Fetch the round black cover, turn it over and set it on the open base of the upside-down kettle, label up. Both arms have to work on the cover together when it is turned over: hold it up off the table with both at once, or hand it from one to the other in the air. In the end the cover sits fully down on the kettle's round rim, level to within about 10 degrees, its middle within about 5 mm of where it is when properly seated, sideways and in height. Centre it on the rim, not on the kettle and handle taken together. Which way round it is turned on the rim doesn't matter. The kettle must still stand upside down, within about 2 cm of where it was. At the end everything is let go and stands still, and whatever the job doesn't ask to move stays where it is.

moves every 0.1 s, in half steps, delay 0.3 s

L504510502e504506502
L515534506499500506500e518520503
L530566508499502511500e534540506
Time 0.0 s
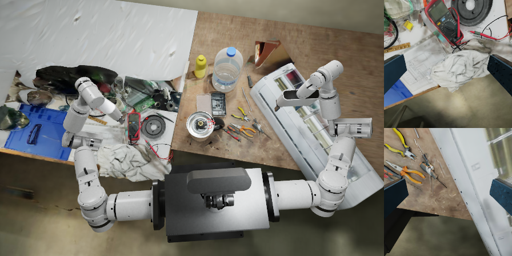C573 R612785362500600503600500503094e649747323 L398777351502600497581497442094e368741314

L545592507499504514500e548558501
L562610503500506516500e560572497
L578620497504510515500e569580489
L590620490507514512500e576584478
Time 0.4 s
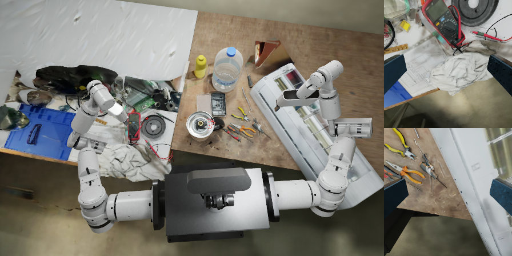C573 R612785362500600503600500503094e649747323 L403787352496600496581501441094e372748314

L600612482511518509500e579582470
L607596475512518505500e578574466
L606578474513516503500e573562462
L596556477513514500500e563550466
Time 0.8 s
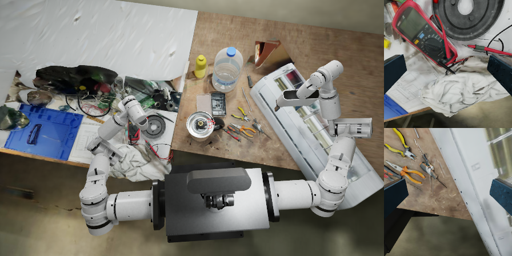C573 R612785362500600503600500503094e649747323 L418810351487599500576510436094e385763312

L576536481510512497500e547536471
L545518488506508498500e527520483
L513504497e510506494
hold
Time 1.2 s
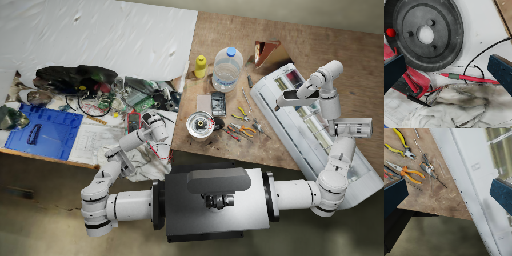C573 R612785362500600503600500503094e649747323 L440828346486598511567518427094e401777304

L500496503
L500496503
L497498503
hold
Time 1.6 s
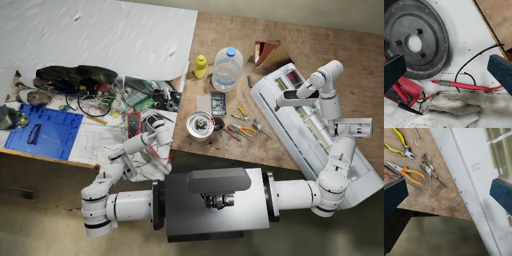C573 R612785362500600503600500503094e649747323 L446831344487598513564518426094e404779302

L501510504500500500460
L502522506500500500460
L502524506500498500460e521522475
L501524507500498500460e527526470
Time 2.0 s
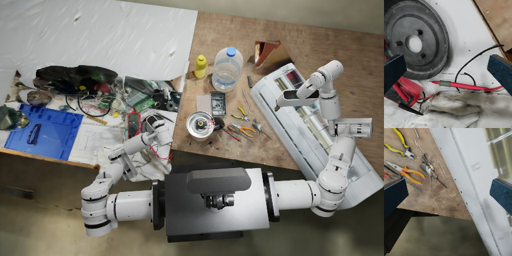C573 R612785362500600503600500503094e649747323 L446831344487598514564518426088e404780301

L503526503500500500467
L500526503501500502480
L500516503500500500493
L497516503e518516477
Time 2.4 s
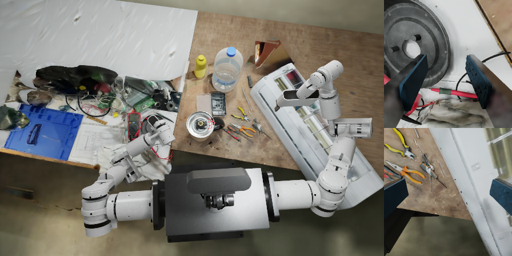C573 R612785362500600503600500503094e649747323 L447836346487598514565519426037e407783298

L497524505e521520472
L500528503
L498516501
L498512501
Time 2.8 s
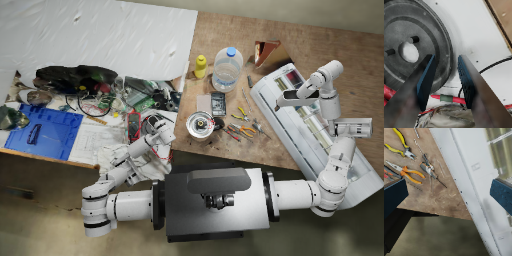C573 R612785362500600503600500503094e649747323 L446841347487598514564519426025e409785295

L497516503e510510484
L498510501500500500475e511510485
L502502499500498500476
L500500500501500502487
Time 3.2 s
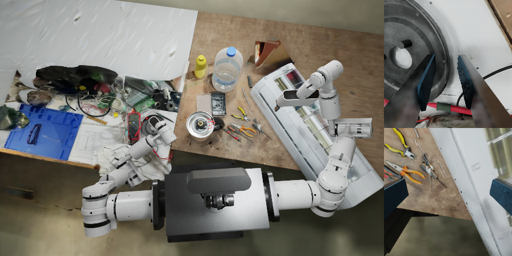C573 R612785362500600503600500503094e649747323 L447844347488598514565519426024e409786293

L500500500500500500495
L500500500500500500495
L500500500500500500495
L509494495
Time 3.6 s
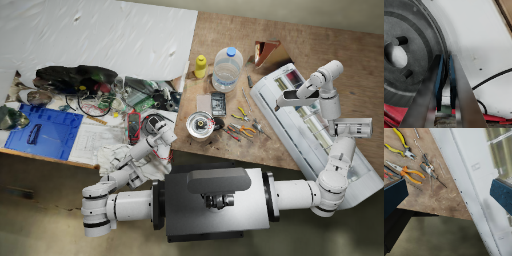C573 R612785362500600503600500503094e649747323 L446845348487598514565519426005e411787291

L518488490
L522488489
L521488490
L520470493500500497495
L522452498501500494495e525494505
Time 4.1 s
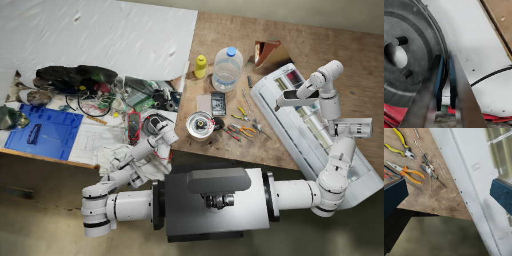C573 R612785362500600503600500503094e649747323 L448844347487598514565519426005e412787291

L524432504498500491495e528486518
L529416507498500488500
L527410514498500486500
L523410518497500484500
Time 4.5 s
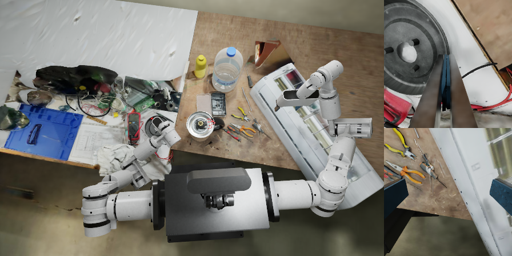C573 R612785362500600503600500503094e649747323 L453836345490599514565517426000e417786293

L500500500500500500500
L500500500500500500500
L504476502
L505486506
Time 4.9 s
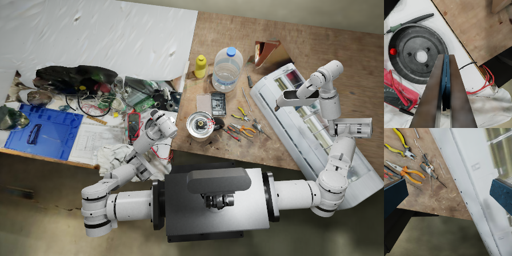C573 R612785362500600503600500503094e649747323 L458820347499599512567510426000e423781299

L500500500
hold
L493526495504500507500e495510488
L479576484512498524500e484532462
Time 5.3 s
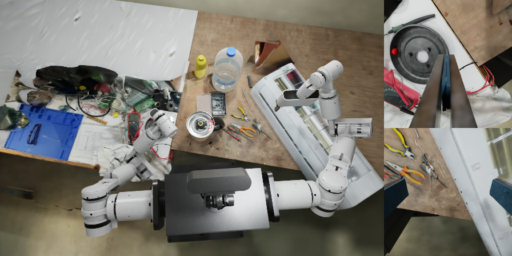C573 R612785362500600503600500503094e649747323 L458819348499599512567510426000e423780300

L470606470518502534500e477544441
L480582473516508526500e482534450
L493534485506504510500e492514478
L497506497
hold
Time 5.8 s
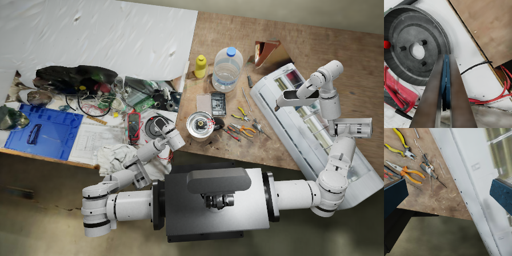C573 R612785362500600503600500503094e649747323 L454834343483596521562527427000e420786292

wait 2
L498508504500500500521
L495514507500500500521
L497512505500500500513
L497512505e513510478
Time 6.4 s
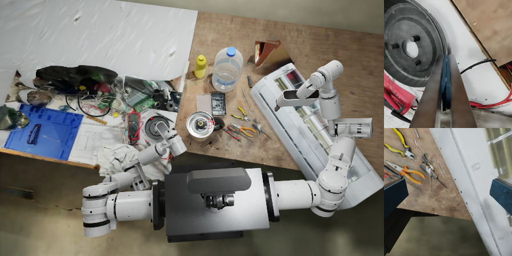C573 R612785362500600503600500503094e649747323 L454837342480595523561530427003e419788289

L495512504e516512476
L498512501
L497510503
L498510501
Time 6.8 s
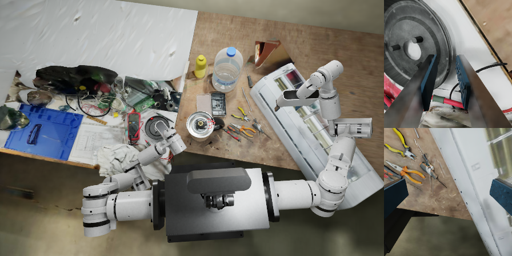C573 R612785362500600503600500503094e649747323 L452839344480595523561531427021e419789288

L498506501
L498506501e510506487
L500508503e513506484
L501506502
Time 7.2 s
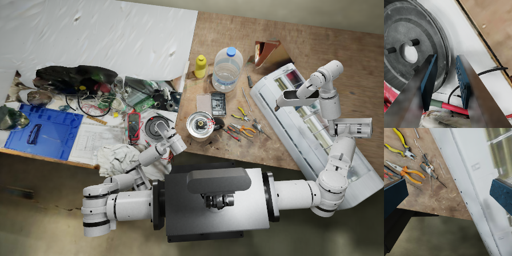C573 R612785362500600503600500503094e649747323 L452842345481595523561530427021e420790286

L498506501
L498506501
L500504500
L498504501
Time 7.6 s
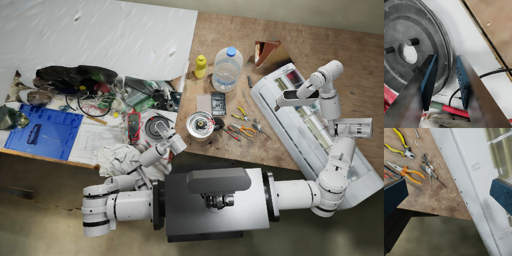C573 R612785362500600503600500503094e649747323 L452843345480595523561531427021e421790284

L498504501
L498504501
hold
L500504500e508504491
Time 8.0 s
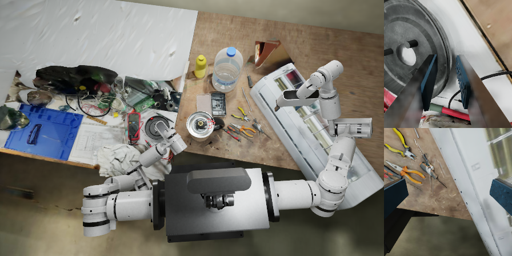C573 R612785362500600503600500503094e649747323 L452844345480595523561531427021e421790284

L500504500e507504489
L500504500
L498506501
L498506501
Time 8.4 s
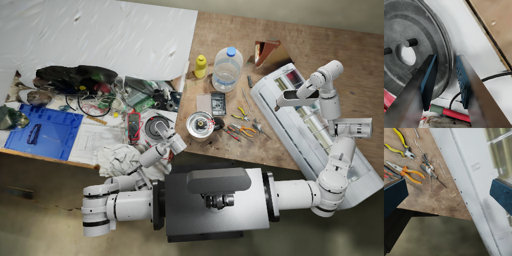C573 R612785362500600503600500503094e649747323 L451845345480595523561531427021e421791283

L498504501
L500502500500500500479
L500500500500500500479
L500500500500500500490
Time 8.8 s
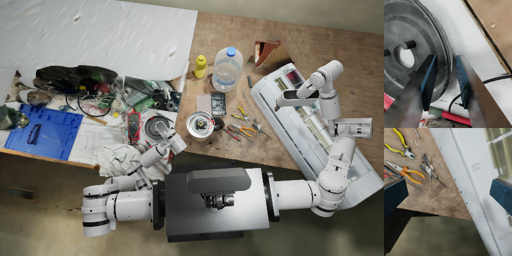C573 R612785362500600503600500503094e649747323 L451846346480595523561531427021e421791283

hold
hold
hold
hold
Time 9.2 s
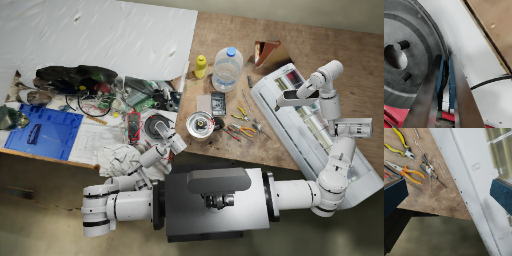C573 R612785362500600503600500503094e649747323 L451846346480595523561531427004e421791283

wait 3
L499490498
L502480499
L502464499500500497496
L504452499499500496496
L510430499498500491496
L515412503498500488496
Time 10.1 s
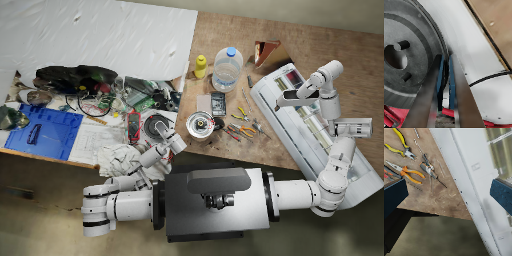C573 R612785362500600503600500503094e649747323 L451843345481595523561530427004e422791284

L519408510498500486496
L523408515497500484496
L527410517496500483496e513458559
L528410518497500481496e506452563
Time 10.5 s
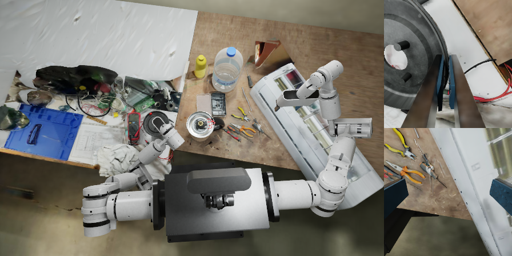C573 R612785362500600503600500503094e649747323 L454827346487597522563525427004e425787289

L525410521497500481496
L529410520496500480496
L525426518497502484496e503450550
L520440515498502488496e488456544
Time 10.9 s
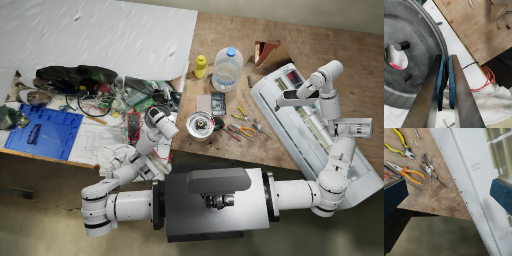C573 R612785362500600503600500503094e649747323 L459808349500598519566514426004e429778300

L508468506
L501492502
hold
hold
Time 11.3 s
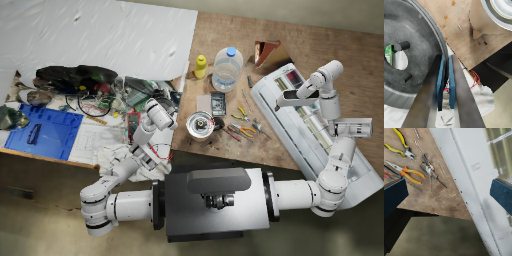C573 R612785362500600503600500503094e649747323 L464794353511598517567506426004e431770309

R486490502501500507483 L513486503497498490496
R470482504500502513483 L524472504495498481496
R455474506501502520492 L534458506495500473496e487480519
R445466506501502526500e514474504 L540448508495500465496e478478524
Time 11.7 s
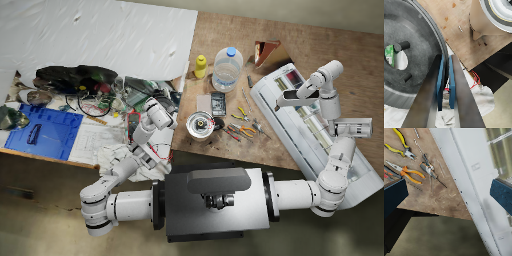C573 R612785362499600504600500503090e649747323 L464792353513598517567504426004e430768310

R445464506501502526500e520468502 L539444509495502465496
R450462508501502526500 L540444508492502465496
R445464506501502526500 L542444509492500465496e482484515
R444464508501502526500 L542442509493500464496e470488514
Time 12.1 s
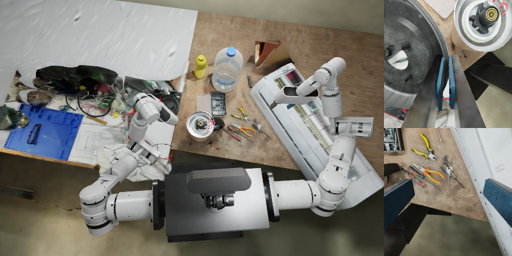C573 R601779363483599504599516502079e649745324 L472783354534593512566486426004e429765313

R444464508501502526500e504492502 L540442508493500464496
R443464506501502526500e507492499 L540444508493500464496
R445464506501502526500 L540444508493500464496e475500505
R445464506501502526500 L540444508492500465496e465502505
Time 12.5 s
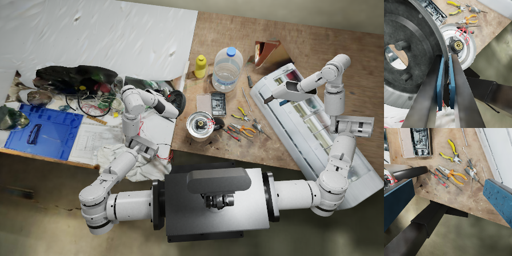C573 R590771365465593505594535500079e648744325 L481770356558581507559464428004e427762316

R445464506501502526500 L538446508493500467496
R444464508501502526500 L539444509495500465496
R444466508501502526500 L540444508493500464496e485510494
R445464506501502526500 L540442508492500465496e475512495
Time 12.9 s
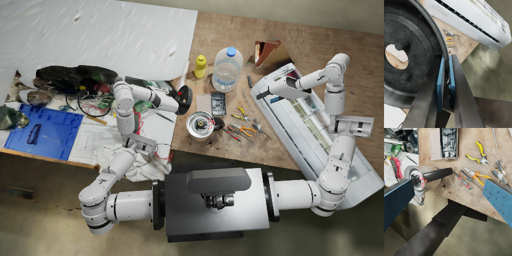C573 R578763366447585506585553498079e647744326 L490758358578563503547445431004e424762316

R445464506501502526500 L539446509492500465496
R444464508501502526500 L540444508493500464496
R444464505501502526500 L540444508493500464496e498516488
R444464505501502526500 L539444509492500465496e488516489
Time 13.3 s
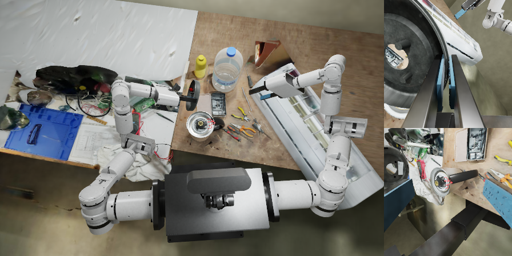C573 R567756368434574508574567497079e644748326 L498747359590543500532433433004e423763315

R444464508501502526500 L536446509492500465496
R445464506501502526500 L538442508493500464496
R445464506501502526500 L540442508492500465496e514514486
R445464506501504526500 L540444508492500465496e507514486
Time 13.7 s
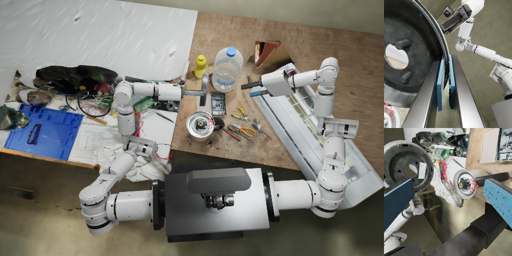C573 R553747370419558510558582497079e637754326 L508733362599514499510422438004e424766312

R454470504500502521500 L531456506494500471496
R464478504498500517500 L525464505494500477496
R481488503501500510500 L514480501497500487496e496504498
R494498499 L503496500e480504504
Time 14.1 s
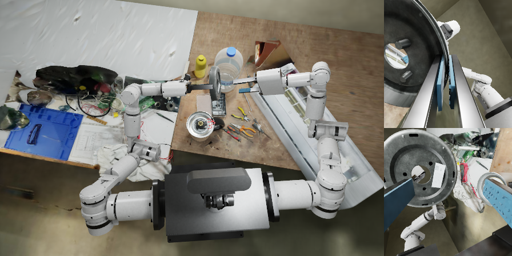C573 R542739371410541512541591496079e631759325 L516721363599487499489419442004e429769309

hold
hold
hold
R481508503e489504499
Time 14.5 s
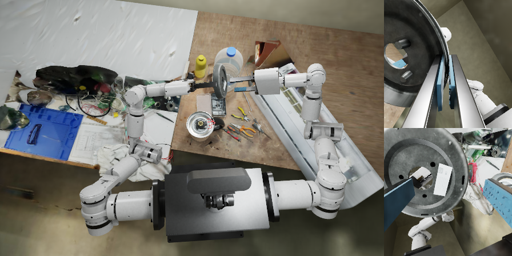C573 R538737372407536512536593496079e627762324 L519717364598479499482419444004e430770308

R447526508498498501500e465514498
R440530506e459516498
R472516500e480508498
R494504499
hold
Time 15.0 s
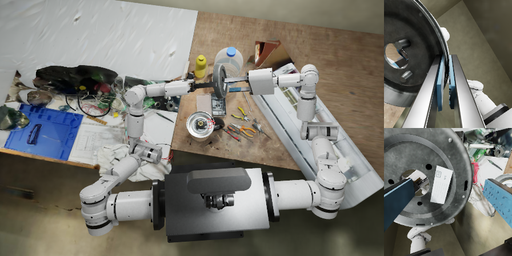C573 R531740372407535510535594496079e624763324 L519717364598479499482419444004e430770308

hold
hold
R500500500500498500460
R500500500500498500460
R500500500500500500471
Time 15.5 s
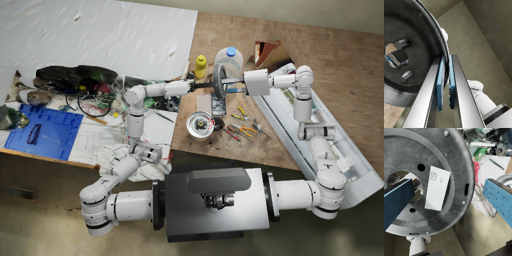C573 R529741372407535510535594496079e621764324 L519717364598479499482419444004e430770308

R500500500500500500484
R500500500500500500485
R500500500500500500485
hold
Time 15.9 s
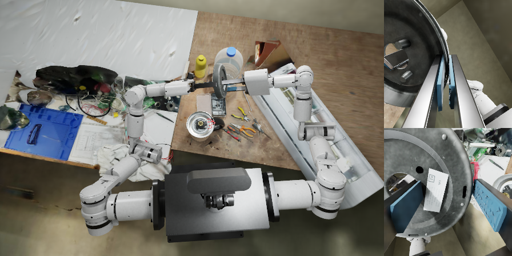C573 R529741373407535510535594496054e621764324 L519717364598479499482419444004e430770308

hold
hold
hold
L500500500500500500537
L500500500500500500537
L500500500500500500527
L500500500500500500514
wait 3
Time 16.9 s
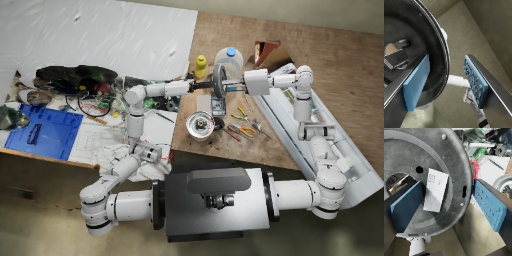C573 R529741373407535510535594496054e621764324 L519717364598479499482419444039e430770308

hold
L496502501
L492504499
L492502499e460502508
L491504502e448502512
L491506502
L493502501
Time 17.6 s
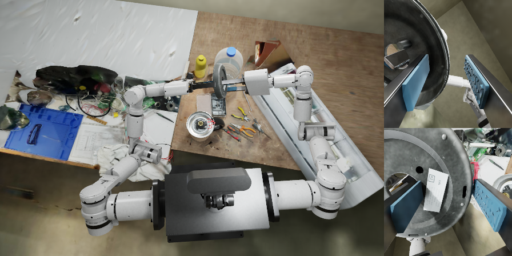C573 R529741373407535510535594496054e621764324 L518717364598479499482419444040e429770308

L496502501e465496508
L496502501e456496510
L494504499
L496502501
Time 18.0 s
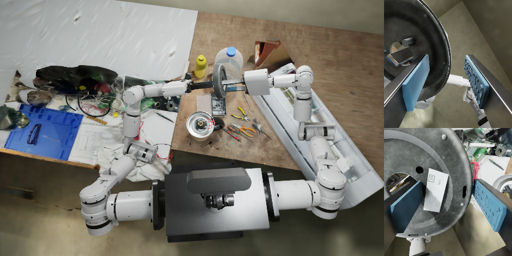C573 R529741373407535510535594496054e621764324 L516718364598479499482419444040e422771309

L496502501
L496502501e471494506
L496502501e465492508
L494502499
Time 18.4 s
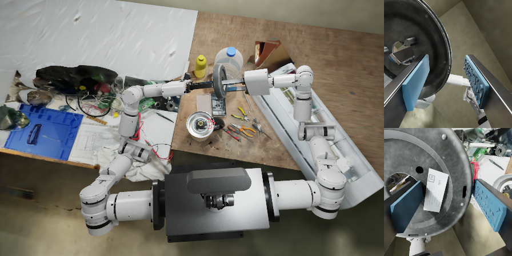C573 R529741373407535510535594496054e621764324 L515719364598479499482419444040e416770310

L496502501
L496502501
L494500499
L496502501e480494504
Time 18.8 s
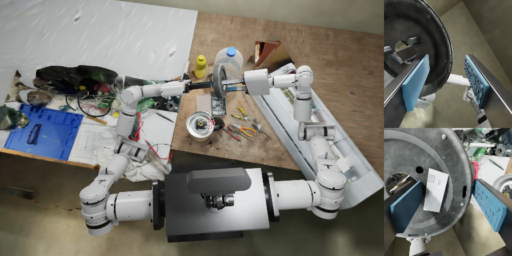C573 R529741373407535510535594496054e621764324 L514719364598479499482419444040e412770311

L496502501e478494505
hold
hold
hold
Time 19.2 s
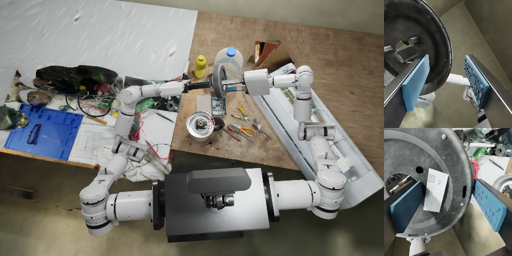C573 R529741373407535510535594496054e621764324 L513719364598479499482419444040e410769311

hold
L498504501503500500500e498498501
L496514501509500505500e496498501
L487530500516498510500e490498501
L478542502524498514500e482498500
L471556506530498517500e478496502
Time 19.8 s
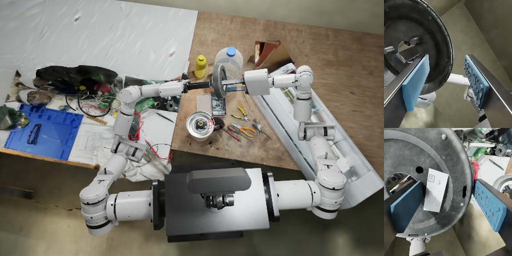C573 R529741373407535510535594496054e621764324 L513720365598479499482420443040e409769311

L463566505535498520500e476496499
L454572504539500525500e472494500
L447578502542504525500e470492502
L438582500545506525500e467492499
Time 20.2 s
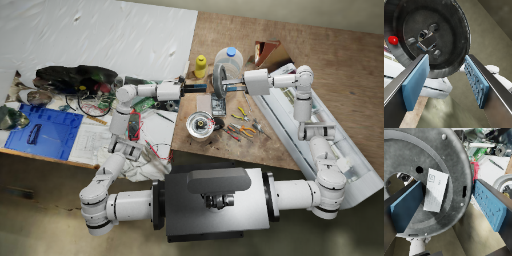C573 R529741373407535510535594496054e621764324 L508730365600490497492432427040e405768312

L429582499543508527500e465492498
L422582497543512527500e466490500
L417580494543514527500e465490498
L414574494539516525500e466490497
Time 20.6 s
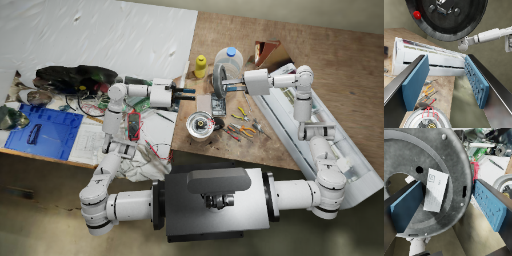C573 R529741373407535510535594496054e621764324 L495748365599511494499460408040e398767311

L411568491535516523500e469490497
L414560488531518521500e469492494
L419552487529518520500e472490497
L425542485524518516500e475492495
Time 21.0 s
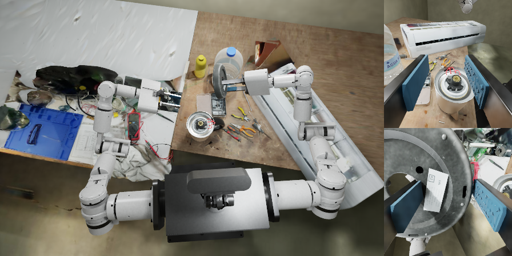C573 R529741373407535510535594496054e621764324 L477765364594533490493491401040e391765311

L435536484519516513500e479492497
L446526488515512511500e481494495
L461518491509510508500e487496497
L478510495505506503500e493498498
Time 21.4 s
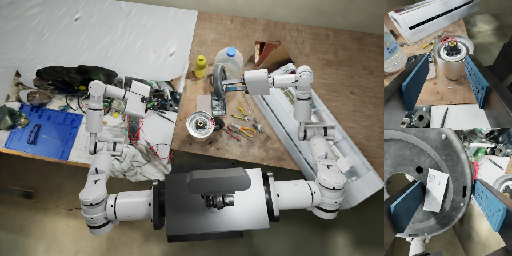C573 R529741373407535510535594496054e621764324 L460775360587547486478511403040e385763310

L493504498e496500498
hold
hold
hold
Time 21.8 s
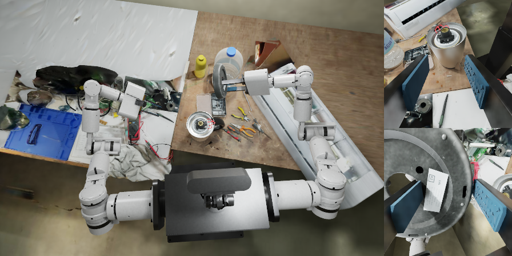C573 R529741373407535510535594496054e621764324 L453779359584552484472516405040e383762310

hold
R489510496497498497490e493498504
R461540488493492488490e471490512
R427578472487486472490e443480519
R406610453484480456490e420466525
R406630435488476442490e404454526
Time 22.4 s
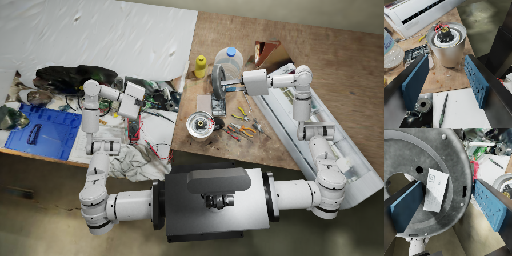C573 R527744372408537508537593495054e619763325 L453779359584552484472516405040e383762310

R426640424495474431490e396446522
R458638425504474424490e395440515
R497622443513478419490e399434507
R530594470521484422490e408436499
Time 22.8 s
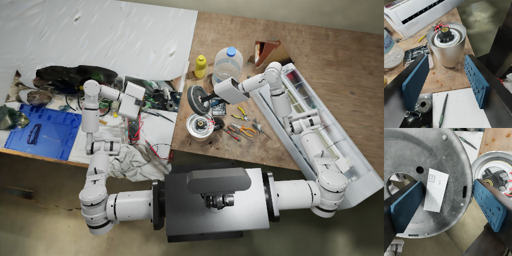C573 R509770361428569490569572494054e602756329 L453779359584552484472516405040e383762310

R546560496524488433490e424446493
R545532510523494450490e444456492
R526512509515496472490e469476494
R509502505505498491490e486490496
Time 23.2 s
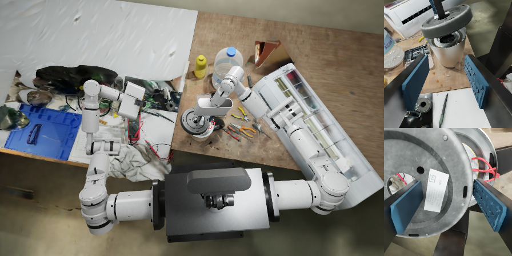C573 R510795351480598492597520511054e582743331 L453779359584552484472516405040e383762310

hold
hold
hold
hold
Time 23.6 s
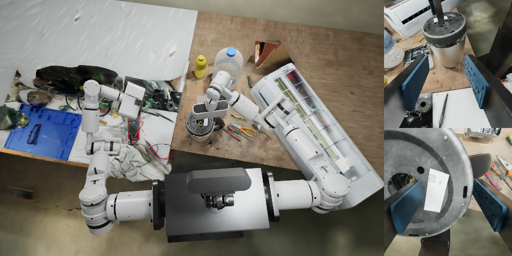C573 R514798352499600501599501514054e575738329 L453779359584552484472516405040e383762310

R500502500
R502504499
R502504499
R503506500
R503506500
R502504499
R502504499
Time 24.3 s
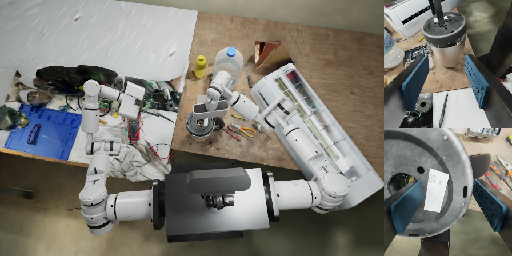C573 R515798352499600501599501514054e575738329 L453779359584552484472516405040e383762310

R501504502e505490506
R501504502e505490506
R503504500
R502504499
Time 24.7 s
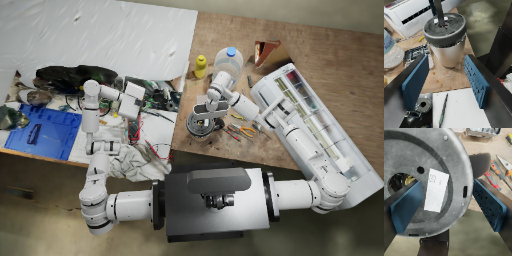C573 R515799352499600500599501514054e576739329 L453779359584552484472516405040e383762310

R500504500
R502504499
R503504500
R503506500
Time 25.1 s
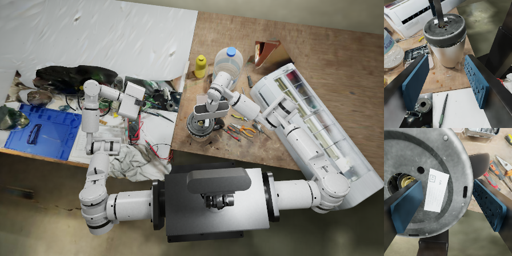C573 R516800352500600501599500514054e577738330 L453779359584552484472516405040e383762310

R503504500
R500504500
R500506500
R500506500e504490505
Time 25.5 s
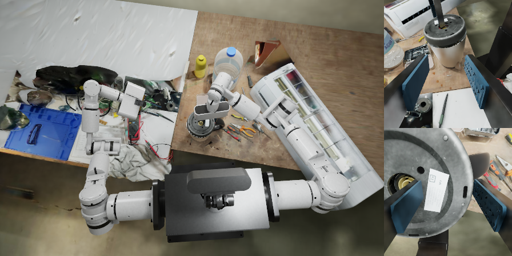C573 R517801352500600501599500514054e578739330 L453779359584552484472516405040e383762310

R500504500e504488505
R501502502
R500504500
R500504500
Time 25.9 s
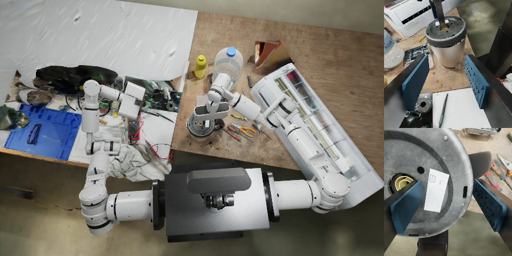C573 R516802352500600501599500514054e578739331 L453779359584552484472516405040e383762310

R500500500
R500500500
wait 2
R497500500
R496498501
R497498500500500500514
R500500500500500500513
R500500500500500500506
hold
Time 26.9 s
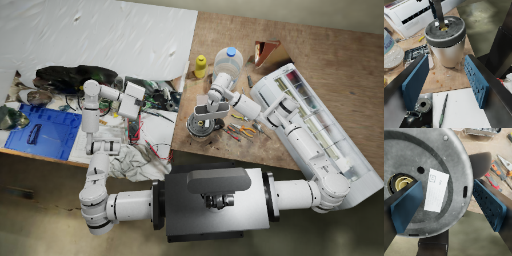C573 R516802352499600500599501514057e579738331 L453779359584552484472516405040e383762310

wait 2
R500480500
R500460500
R500434500
R500414500
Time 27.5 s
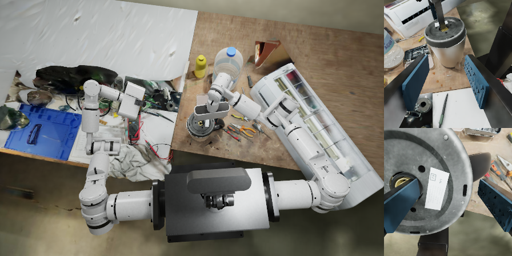C573 R516802352499600500599500514067e579738331 L453779359584552484472516405040e383762310

R498418501
R498428501
R500460500
R500490500
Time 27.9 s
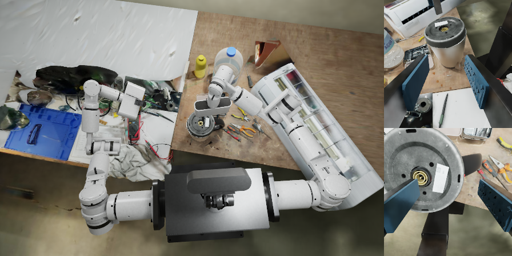C573 R517789353500600501599500514067e577731332 L453779359584552484472516405040e383762310

hold
hold
hold
hold
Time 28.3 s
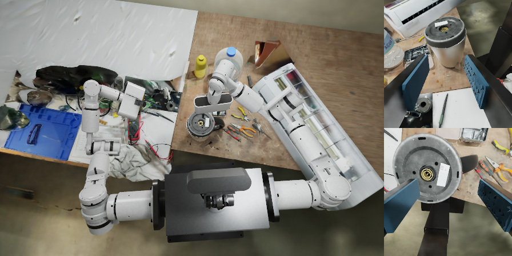C573 R516780353499600501599501514067e576725333 L453779359584552484472516405040e383762310

hold
hold
hold
hold
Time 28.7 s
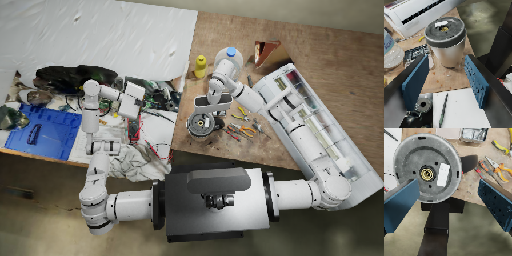C573 R516780353499600501599501514067e576725333 L453779359584552484472516405040e383762310

hold
hold
hold
hold
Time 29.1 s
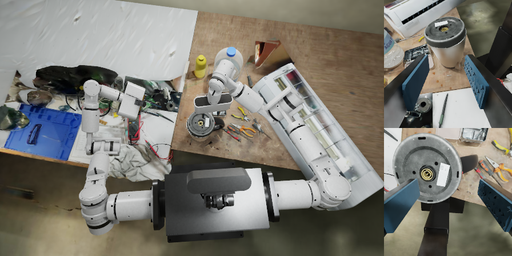C573 R516780353499600501599501514067e576725333 L453779359584552484472516405040e383762310

done
